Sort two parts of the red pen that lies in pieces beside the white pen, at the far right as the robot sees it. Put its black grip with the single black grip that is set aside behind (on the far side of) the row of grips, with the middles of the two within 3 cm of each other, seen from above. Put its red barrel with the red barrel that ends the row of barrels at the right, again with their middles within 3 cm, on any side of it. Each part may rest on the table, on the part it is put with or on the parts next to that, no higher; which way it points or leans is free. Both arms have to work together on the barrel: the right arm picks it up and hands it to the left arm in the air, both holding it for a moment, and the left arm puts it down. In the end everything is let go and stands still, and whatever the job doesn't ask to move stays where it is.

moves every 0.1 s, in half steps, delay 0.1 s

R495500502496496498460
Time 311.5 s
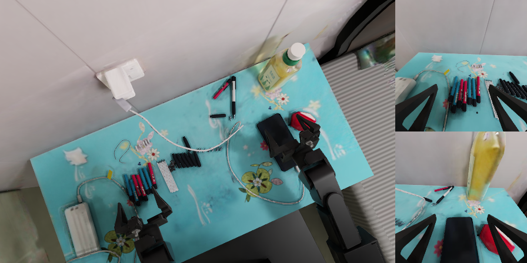C584 R557697280459537583590499545099e620695177 L455697227457536583589498546099e500696115

R486500502496490495460
R471496512493478492460
R462496521487470486464
R454498533484460478480
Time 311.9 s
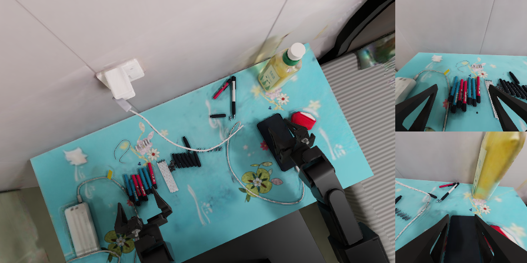C584 R553699280451547574583498556035e622694186 L455697227457536583589498546099e500696115

R442502533481454477494
R441504541478452473500
R436510541477452470500
R434514545478454468500
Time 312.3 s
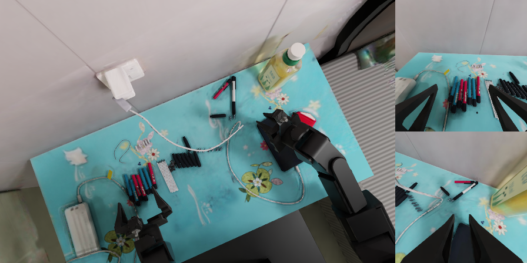C584 R539699285440567544557498582028e621687210 L455697227457536583589498546099e500696115

R433520540475456469500
R432524537477458466500
R432528532477458461500
R427528519480464460500
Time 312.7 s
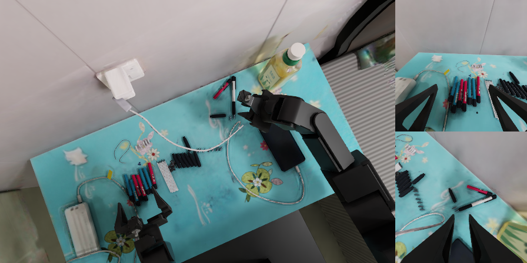C584 R527702291449585513527501596028e609674234 L455697227457536583589498546099e500696115

R419528504483468462500
R427532481489474469500
R446534474494486472500
R468534475499492479500e460476513
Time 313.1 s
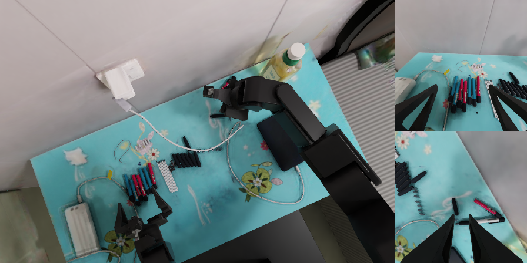C584 R515705291466594500512504599028e594663246 L455697227457536583589498546099e500696115

R473530475500494487500e472482510
R482518486503494490500
R486512493503496495500
R484510492
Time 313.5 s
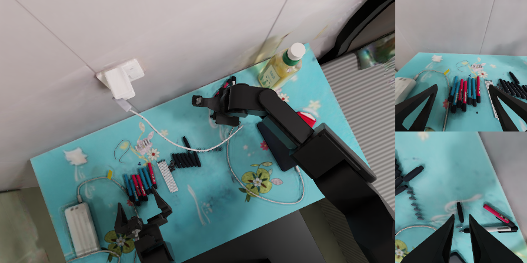C584 R512711288475597499509503600028e590661247 L455697227457536583589498546099e500696115

R484510492
R488508494
R489506495
R489502495
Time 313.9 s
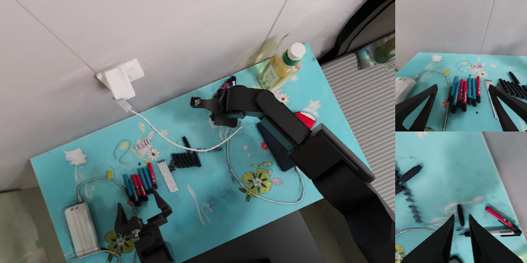C584 R512712288476597499509503600028e589660247 L455697227457536583589498546099e500696115

R488500494e493490505
R488500494e493490505
R494496499
R495494502
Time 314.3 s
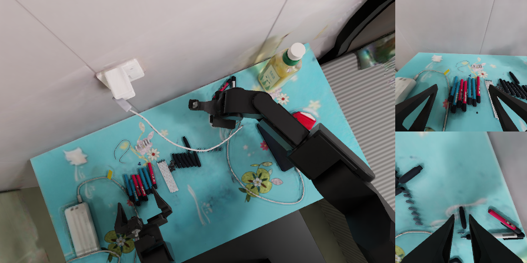C584 R511713287477597500508502600028e588660247 L455697227457536583589498546099e500696115

R496496503
R497498501
hold
hold
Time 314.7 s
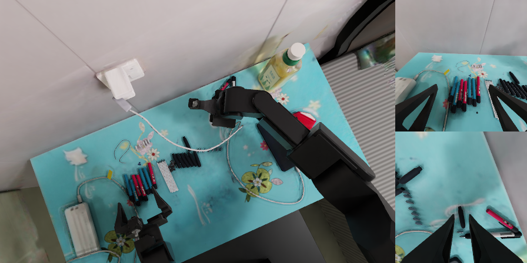C584 R510713287477597500508502600028e588659248 L455697227457536583589498546099e500696115

hold
R499506497500502500500
R500512496
R499520493498502499500
R501528489
R502532487
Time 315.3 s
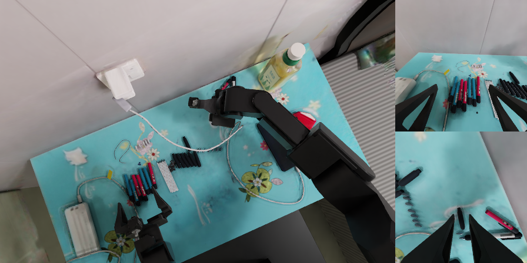C584 R510713288475597500510502599028e588659248 L455697227457536583589498546099e500696115

R498530486
R497526487
R499522488
R501516489
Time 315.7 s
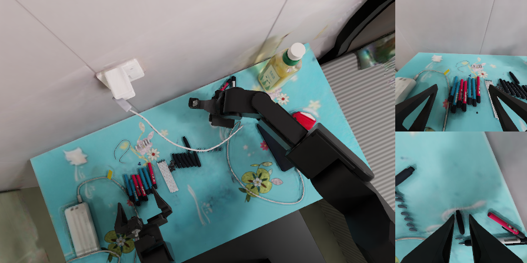C584 R510717288476597500511502599028e587659248 L455697227457536583589498546099e500696115

R499512488
R499512488
R499512488
R499512488499500497479
R498508490500500500479
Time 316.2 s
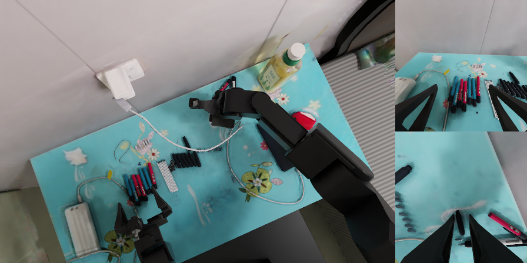C584 R510717288476597501511502599017e587659247 L455697227457536583589498546099e500696115

R498508490500500500491
R502508492498500499505
R504508493
R501506494
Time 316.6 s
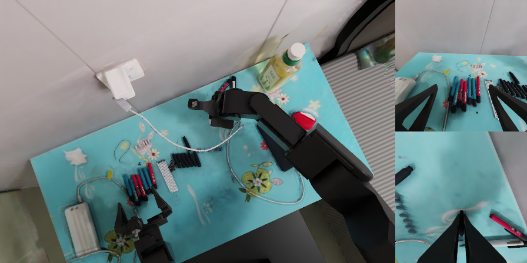C584 R510717288476597501511502599008e587660247 L455697227457536583589498546099e500696115

R501506494
R504508493
R504508493
R503508495
R503508495
R503506495
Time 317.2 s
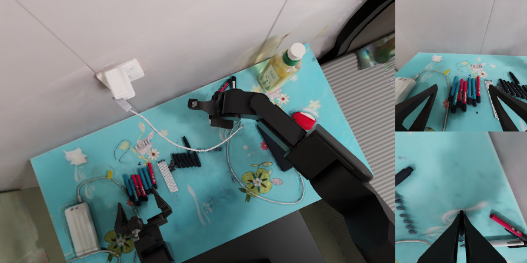C584 R510717287476597501511502599008e587660247 L455697227457536583589498546099e500696115

R503506495
R503506495
R505508496
R503508495
R502498496
R501488498
R504466505
R504444509500502504500
R525434526502508519500
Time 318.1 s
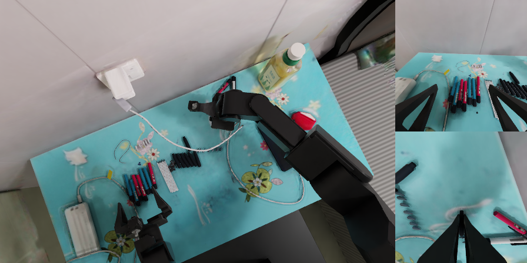C584 R510715285478598498510505599008e590661246 L455697227457536583589498546099e500696115

R554434539499512529500
R602454539494524529500
R617464526493532528500e637522478
R593466485491536518500e620530463
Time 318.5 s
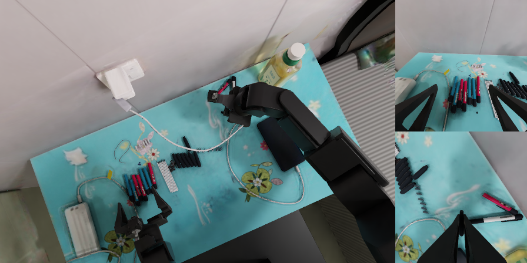C584 R521708287460592495521514597008e602665243 L455697227457536583589498546099e500696115

R577462459491536504500
R517456428494534508500
R486460418500536504500
R440464424516534504500e484532465
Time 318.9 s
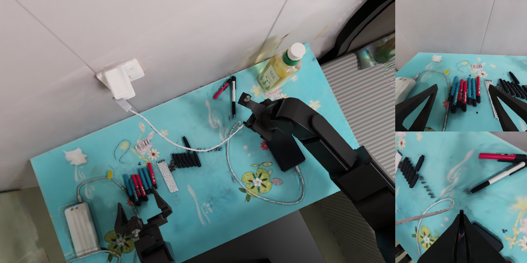C584 R535707276460592501553523581008e616675232 L455697227457536583589498546099e500696115

R401466425529528506500e448528478
R384474436535520498500
R369480444531520500500
R366492463523516494500
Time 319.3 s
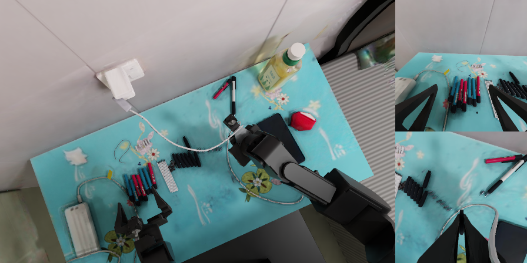C584 R516704265465588531572504569008e603681225 L455697227457536583589498546099e500696115

R372498486518518487500
R400500525509518482500
R413488543498514486500e389442546
R450494553496514487500e426442552
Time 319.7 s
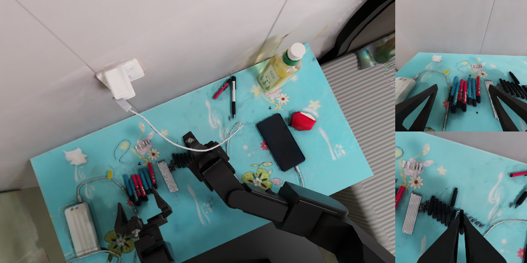C584 R495706261477589538579495560008e581681223 L455697227457536583589498546099e500696115

R469498552495508488500
R482504536493506492500
R485502528496506495500
R487492529
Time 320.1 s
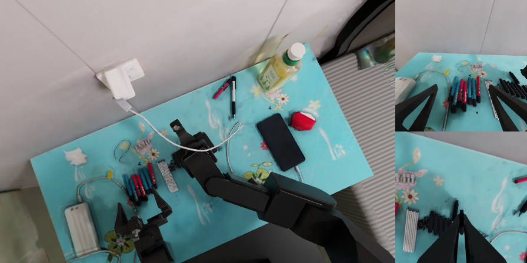C584 R492710265485592535581492558008e572675227 L455697227457536583589498546099e500696115

R490488529499502502500e492470534
R492484525e495468536
R498478535510500498500
R510484537507504499500
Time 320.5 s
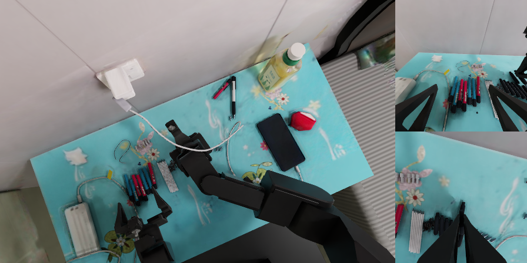C584 R489711265483593532581495558008e570673229 L455697227457536583589498546099e500696115

R512488533505504498500
R510486530
R508486529
R508484529
R508484529
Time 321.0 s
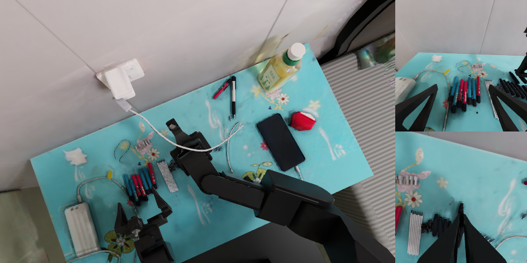C584 R490711266484593532581494558008e570672230 L455697227457536583589498546099e500696115

R507486526
R503490517
R502496505
R501500503
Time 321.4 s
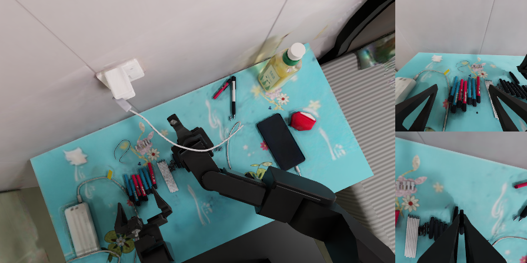C584 R490709269484593534582493557008e571671231 L455697227457536583589498546099e500696115

hold
R503504504
R504508505
R507514504
R508520502e508494511
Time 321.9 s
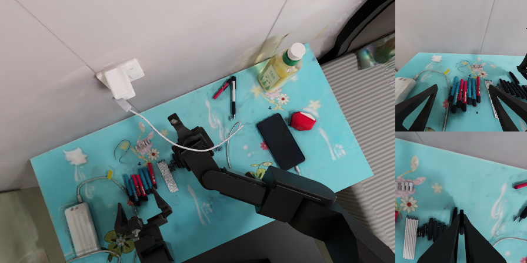C584 R491710269484592535582493557008e571671231 L455697227457536583589498546099e500696115

R507524499e506494510
R508520506
R502510501
R499506497
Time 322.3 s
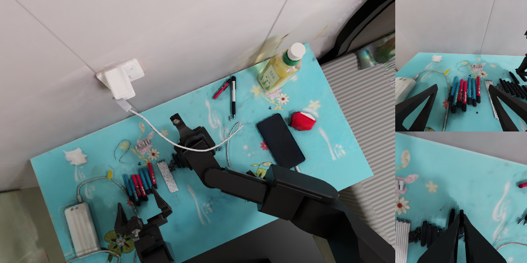C584 R492714270485592535582492557008e572670233 L455697227457536583589498546099e500696115

R497504496498500499511
R497504496498500499511e499494506
R496502495499498502507e499494506
R497496501
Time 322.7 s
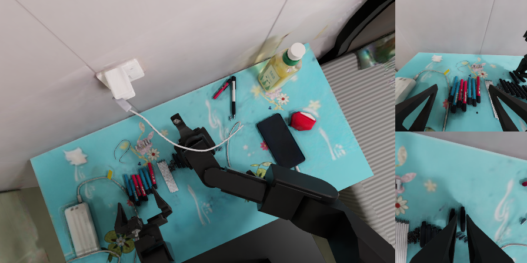C584 R492715269485593534582493557017e572670233 L455697227457536583589498546099e500696115

hold
hold
hold
hold
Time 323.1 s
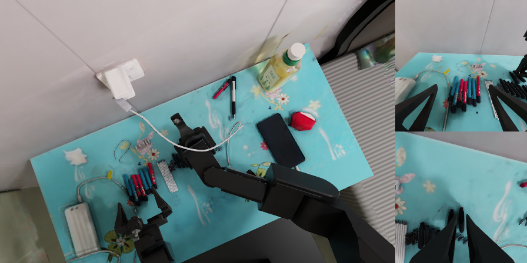C584 R492715270485593534582492557017e572670233 L455697227457536583589498546099e500696115

hold
hold
hold
R499486502503502499500
R501476503
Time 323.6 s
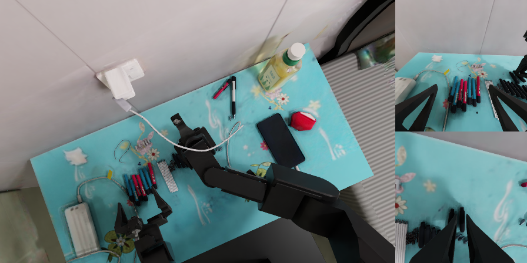C584 R492715270485593534582493557017e572670234 L455697227457536583589498546099e500696115

R507464517513514496500
R514458534524524492500
R516472548531532500523e478478511
R520484566538538506523e475488501
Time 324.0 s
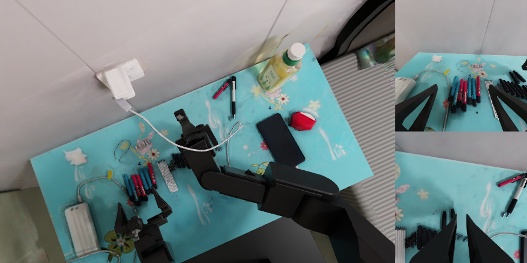C584 R495708275492588547589485543022e571668235 L455697227457536583589498546099e500696115

R529504575535538511513
R532516575530540520500
R540524563517540524500
R547544549506540523500
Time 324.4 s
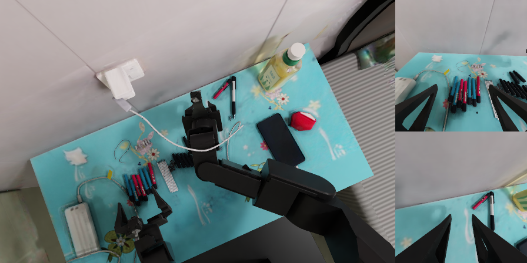C584 R502701297498567574599492510039e568667234 L455697227457536583589498546099e500696115

R547542535497534519500
R542538519488526514500
R529530510488518510500
R522528505488514510500
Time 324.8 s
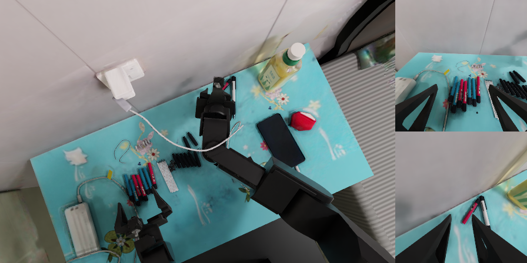C584 R511705305504568574599505491039e568669232 L455697227457536583589498546099e500696115

R513532500490508506500
R508530497491506504500e502496505
R504532493493504501500e500496504
R505516503
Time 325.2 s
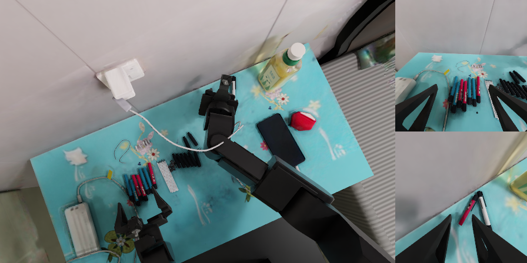C584 R512709305503572570598510486039e569669232 L455697227457536583589498546099e500696115

R507514504
R504514500
R504512497
R502512496
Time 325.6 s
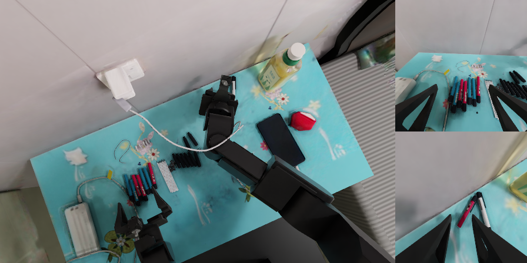C584 R513710306505570571599508486039e569669232 L455697227457536583589498546099e500696115

R502510496
R502510496
R502510496
R500508496
R497504496
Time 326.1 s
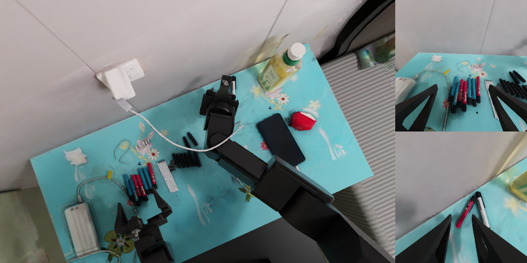C584 R514711306505571570599507485039e569669232 L455697227457536583589498546099e500696115

R499502497
hold
R497506496
R494512495499498502500
R493522492
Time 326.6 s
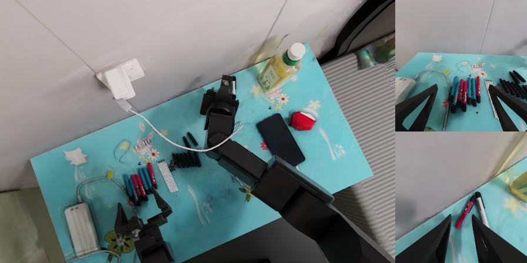C584 R514711307505571570599508485039e568669232 L455697227457536583589498546099e500696115

R492526489
R491528487
R491526487
R493522487e496496503
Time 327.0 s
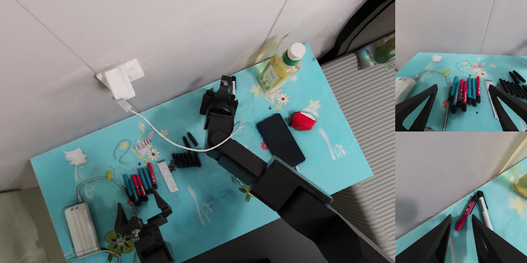C584 R513714307504571571599508486039e568669232 L455697227457536583589498546099e500696115

R495518488e500496504
R499504497501496494500
R503504499
R508506497501500498494
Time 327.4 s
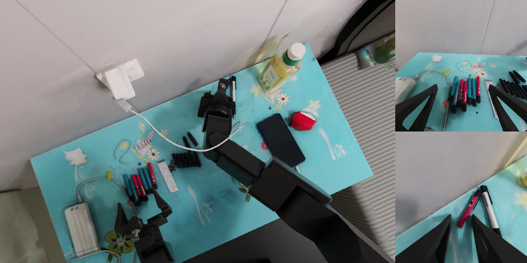C584 R512716305504572570599509486040e567669232 L455697227457536583589498546099e500696115

R515508497501500498494
R519510494500500500488
R523510494501500498492
R522514491501500498489
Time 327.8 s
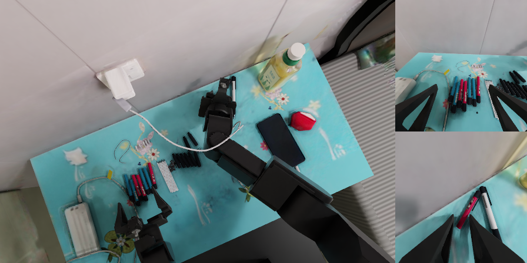C584 R513716305503572570599509486027e568669232 L455697227457536583589498546099e500696115

R519516489501498498493
R516514490499498497493
R513514491e516506504
R513514491
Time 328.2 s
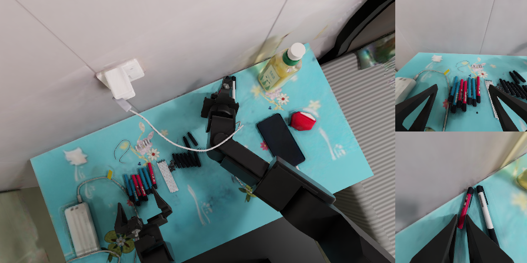C584 R514716305503571570599509486015e570670232 L455697227457536583589498546099e500696115

R512512495
R512512495
R512512495
R512512495498502499492
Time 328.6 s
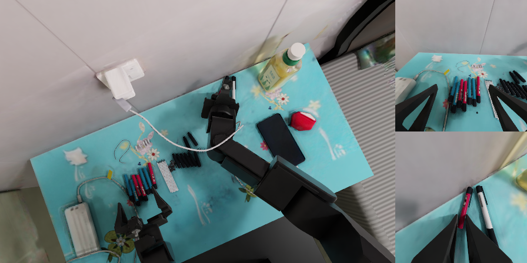C584 R514716305503571570599509487015e571670232 L455697227457536583589498546099e500696115

R510512494498502499492
R505512494
R502508496
R502508496
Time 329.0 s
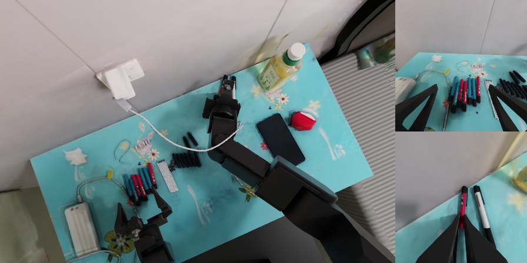C584 R515716305504571570599508486010e571670232 L455697227457536583589498546099e500696115

R502508496
R502508496
R502508496
R502508496
R502508496
R502508496
R502508496
R502508496
R502508496
R503498495 L502500501500502500460
R505490491 L503500499499506502460
R499468484504496497500 L507500499498512504460
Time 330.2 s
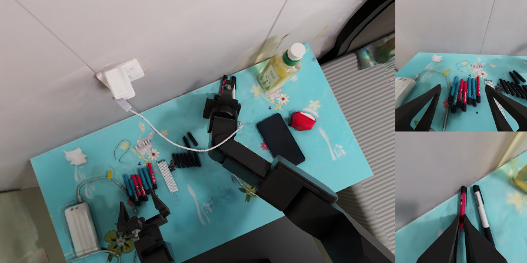C584 R516716304504573569599508486008e572670233 L456697227458536583589498545064e499695114

R494448477506494496500 L508502497496518507466
R466444469520484492500 L513504496495526511481
R443446466532474490500 L522506493495532511494
R427470440528458490500 L525508490494538512500
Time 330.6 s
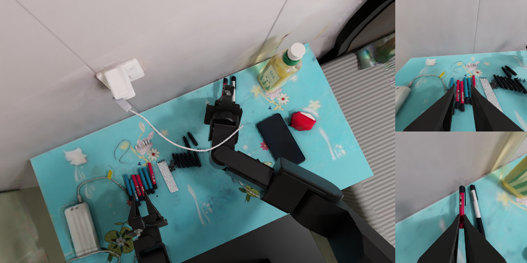C584 R514709299503565576600501494008e576672233 L459697228471535589596504529029e491693110

R426486424524448488500 L527508491493542514500
R443484426519438489500 L526508493494544517500
R457478435509434491500 L525508495494544515500
R475468443504434493500 L524512497494544515500
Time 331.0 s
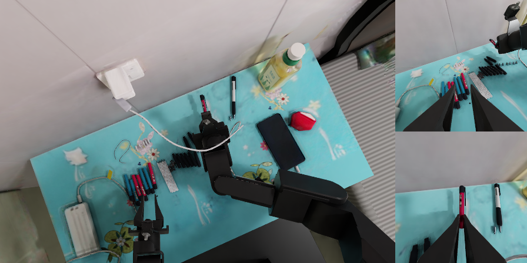C584 R503711284477559577593491535008e583674233 L467698226498536593599514497029e478687106

R475462440500434496500 L520504501498544517500
R476460438496434494500 L518504500498542517500
R479460440495434493500 L519508498496542516500
R479450449496434494500 L521508499496542516500
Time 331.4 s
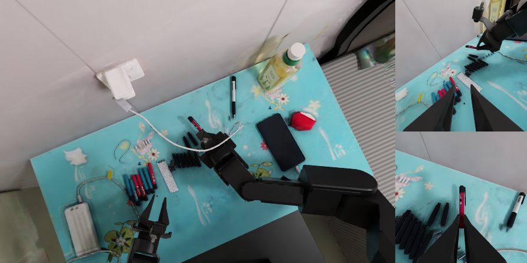C584 R501711271452566558569488571008e597670239 L473697226521536591592524469029e466681106

R483444458499436493500 L518506500498542517500
R484448456500436491500e526446542 L516508499499542520500
R486456452500436491500e514448539 L516510499500540518500
R485458450499438493500 L513508500501536516500
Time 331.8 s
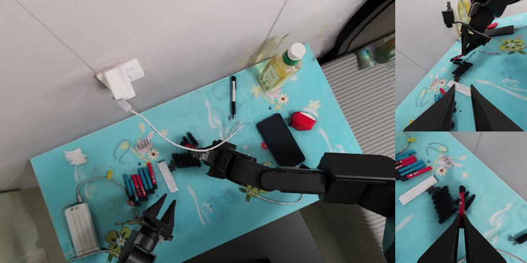C584 R500708255438576520520490597008e605660248 L481697226548539579572535440029e454674112

R486456457502438492500 L511506501500532513500
R484458456502438492500 L507506499499526511500
R484466456502440492500 L502506501500520509500
R485476468501450494500 L498508499499512506500
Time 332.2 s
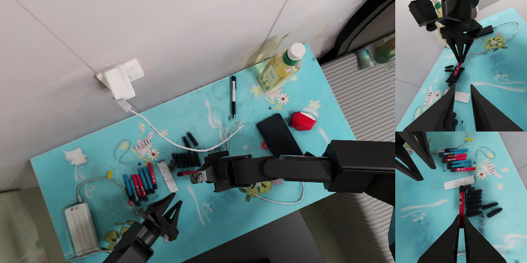C584 R499703242440580492477493597008e604652253 L485697226559541569557540428029e448671118

R480478474500458496500 L494508499499506506500
R472478479500470500500e457480509 L490506497497504505500
R471478490502482501500e464488504 L490504497
R478482500501494503500 L487502500
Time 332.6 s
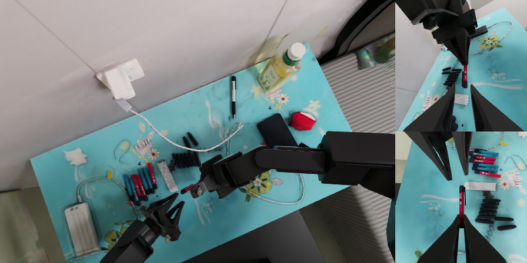C584 R500703234450582473450498587008e599646256 L486697226562542566551542425029e447670120

R478480507 L489504499
R477478506 L489504499
R477480506 L491502500
R478480507 L496502500
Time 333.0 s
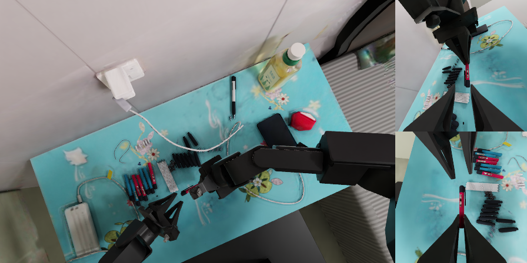C584 R500703235450582473450498587008e598646256 L485698226562543566551542425029e447669120

R477480506
R482480504
R489486503
R496496503
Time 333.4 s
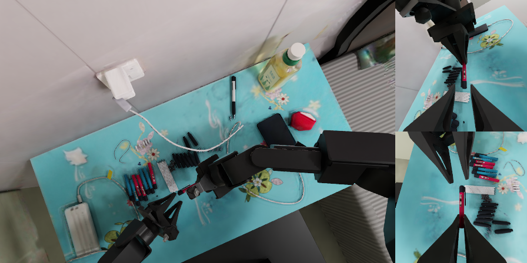C584 R498701235449582474450496586008e597646257 L485698226562543566551542425029e446669120

hold
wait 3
L504504506
L509508513498498504500
L516512522
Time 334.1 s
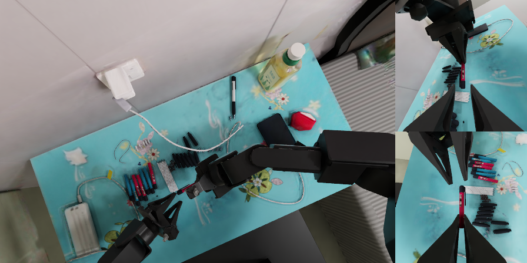C584 R498701235449582474450496586008e597645257 L484699226560545566551541425029e447669121

L525510526
L534512526
L532510525501502498500
L524506519
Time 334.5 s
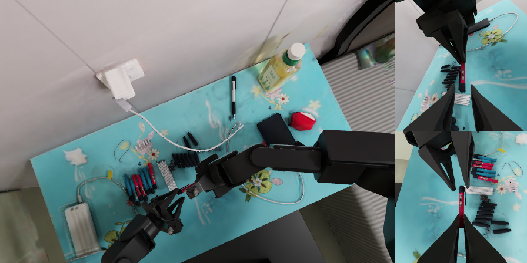C584 R498701235449582474450496586008e597645257 L487702229560547565550541424029e448671124

L520500517
L516500513
L515500510
L513498509
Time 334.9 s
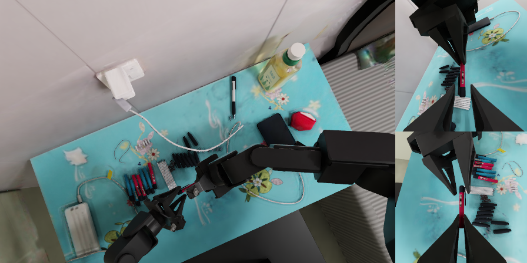C584 R498701235449582474450496586008e597645257 L488703230560547565550541424029e448671125

L516496508
L514496507504500497478
L516496508504500497478
L513498505501502498489
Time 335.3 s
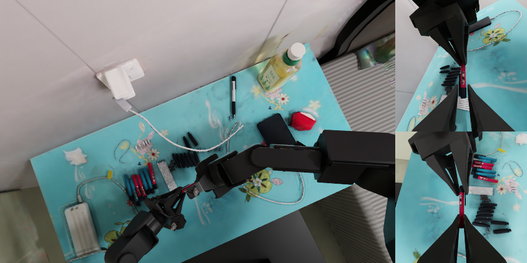C584 R498701236449582474450496587008e597645257 L488703231559547565550542424011e449672126

L510496503
L509496505
L507496504
L508496502
R500498496 L508496502
R500498496 L508496502
L507496504
L508496502
L507496504
L505496503
L505496503
R499500497500498500521 L505496503
R499500497500498500521 L505496503
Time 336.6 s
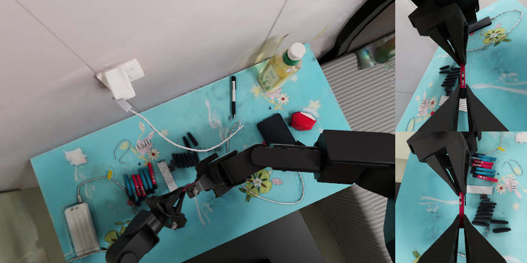C584 R498701236449582474450496587011e597645257 L489703231560546565551541424011e449672126

R499498497500500500513
L493500496
L492500498
L493500496
L495500497
R507492504
R512484508 L496500498
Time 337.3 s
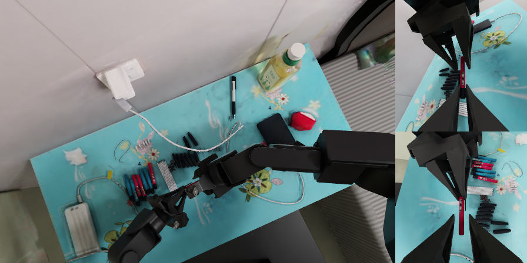C584 R497701235449582473450497586027e598645257 L490703232561545565551541424011e450673127

R525464513 L488504494500496500490
R539448520 L480504490498492499490
R539456520 L470508489493478496504
R529468513 L465508489488466492500
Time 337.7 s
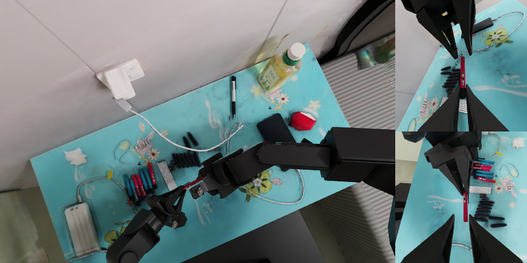C584 R502693237449582474450496586027e601642258 L486702232556546569556540428011e451674124

R518486500 L470508489487454486500
R512494504 L476500499489444483500
R509498509 L487494507490442479490
R508498511 L497492510492444476490
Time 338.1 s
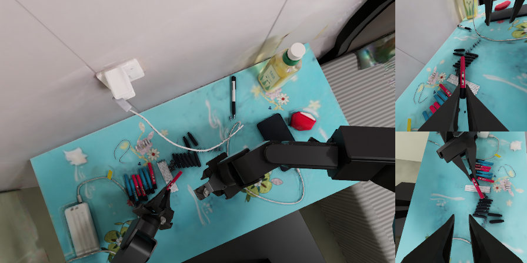C584 R503692236449581473449497586027e603641259 L476705232529552580584528452011e459680118

R508498511 L491492513494442477504
R505498507 L488494514492442476500
R503498504 L494498515492442476500
L496500516493442478500
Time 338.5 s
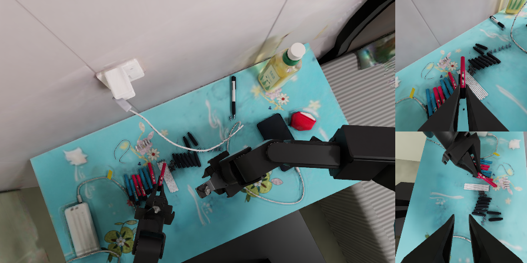C584 R504691237449582473449496586027e604641259 L470705235499557582599512493011e476689119

L501506512497452480490
L504510509498462481490
L499518502497470487504
L504520502498480490500
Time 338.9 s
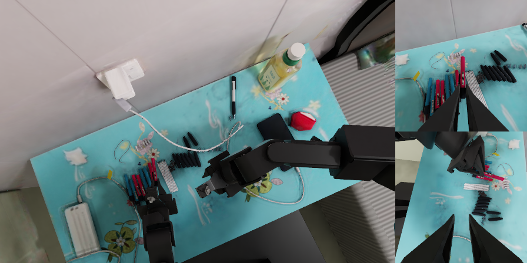C584 R504691237449582474450496586027e604641259 L468705237482559578598504520011e489694124

L508526497497488492500
L505530496496492494500
L505532494496496495490
L506528492496498495490
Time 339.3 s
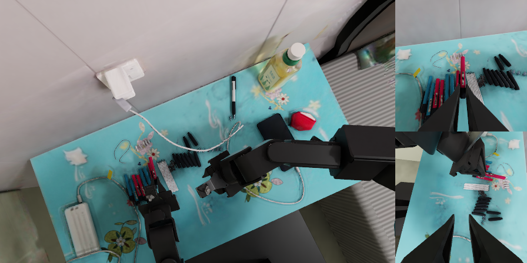C584 R504691237449582474450496586027e604641259 L467706238477559577596501527011e493696126

L508524493496498495504
L508520493
L508520493
L508518493
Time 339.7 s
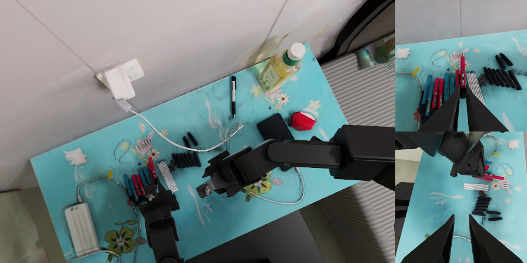C584 R504691237449582474450496586027e604641259 L467707238477560577596501528011e494696126

L508518493
L507514495
L501508498
L500502500500500500490
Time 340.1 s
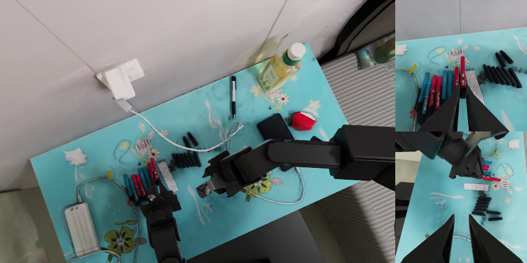C584 R504691237449582474450496586027e604641259 L468709237478561576596500528011e495696126

L500502500500500500504
hold
hold
L503504499
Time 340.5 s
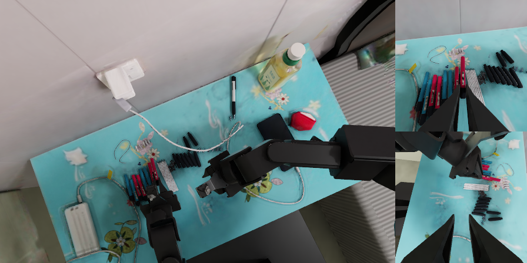C584 R504691237449582474450496586027e604641259 L468709237478561576596500528011e495696126

L504508497
L504514497498500499490
L503518499
L502516501500500500504
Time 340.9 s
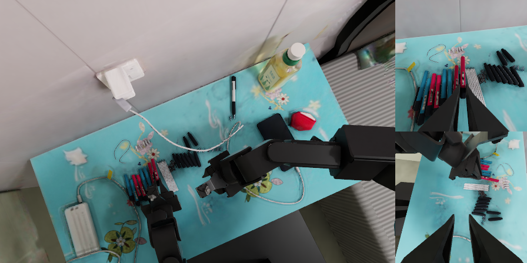C584 R504691237449582474450496586027e604641259 L468711237478561576596500528011e495696125

L503514499
L504512497
L503508499
L502504501500500500514
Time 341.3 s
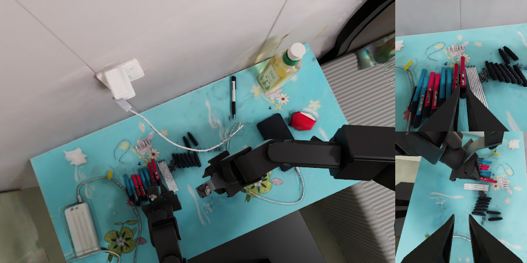C584 R504691237449582474450496586027e604641259 L468713237478561576596500529011e495696125

L502502501500500500508
hold
hold
hold
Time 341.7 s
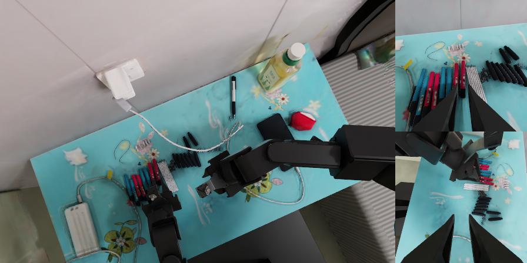C584 R504691237449582474450496586027e604641259 L468713237477561576596500529019e496696125

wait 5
L500488500
L499476497
L501448489
L501424480
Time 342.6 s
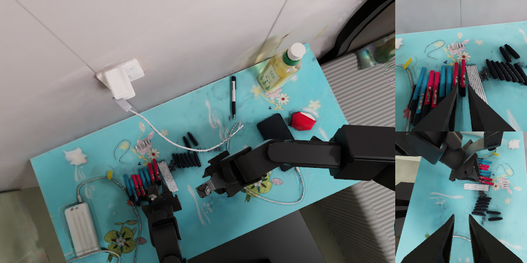C584 R504691237449582474450496586027e604641259 L469713235478564574596500529019e496696124

L499426479507500504511
L498444479508500502511
L497470485504500500507
L493480492
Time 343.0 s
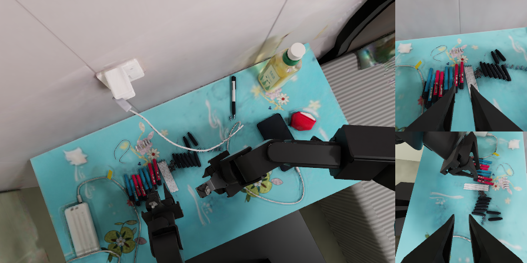C584 R504691237449582474450496586027e604641259 L471704232478563575596499529028e496696123

L492484498
L492484498
L492484498
L492484498
L492488498
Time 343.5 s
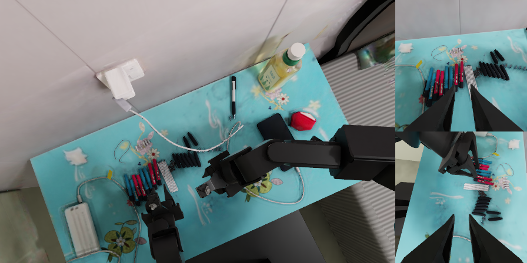C584 R504691237449582474450496586027e604641259 L471704232478562575596499529028e497696122

L492492498
L494496499
L496496500
hold
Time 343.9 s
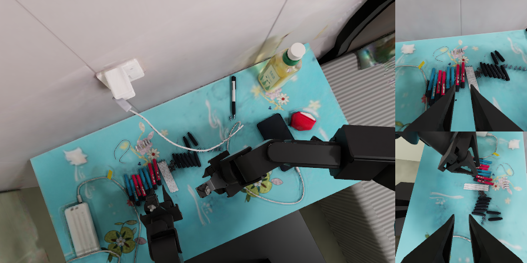C584 R504691237449582474450496586027e604641259 L470703232478562576596499529029e496696122

hold
hold
hold
hold
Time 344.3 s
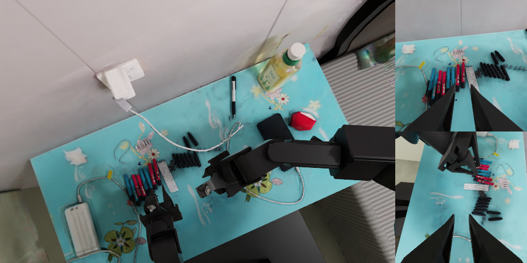C584 R504691237449582474450496586027e604641259 L470703232478562576596499529029e496696122

hold
hold
hold
hold
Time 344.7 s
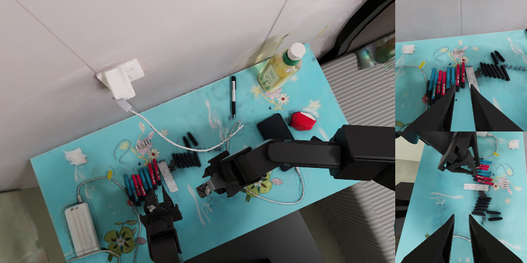C584 R504691237449582474450496586027e604641259 L470703232478562576596499529029e496696122

hold
hold
hold
hold
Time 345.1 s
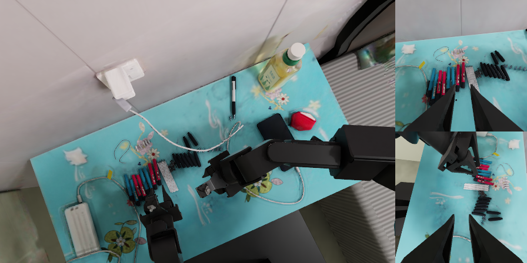C584 R504691237449582474450496586027e604641259 L470703232478562576596499529029e496696122

done
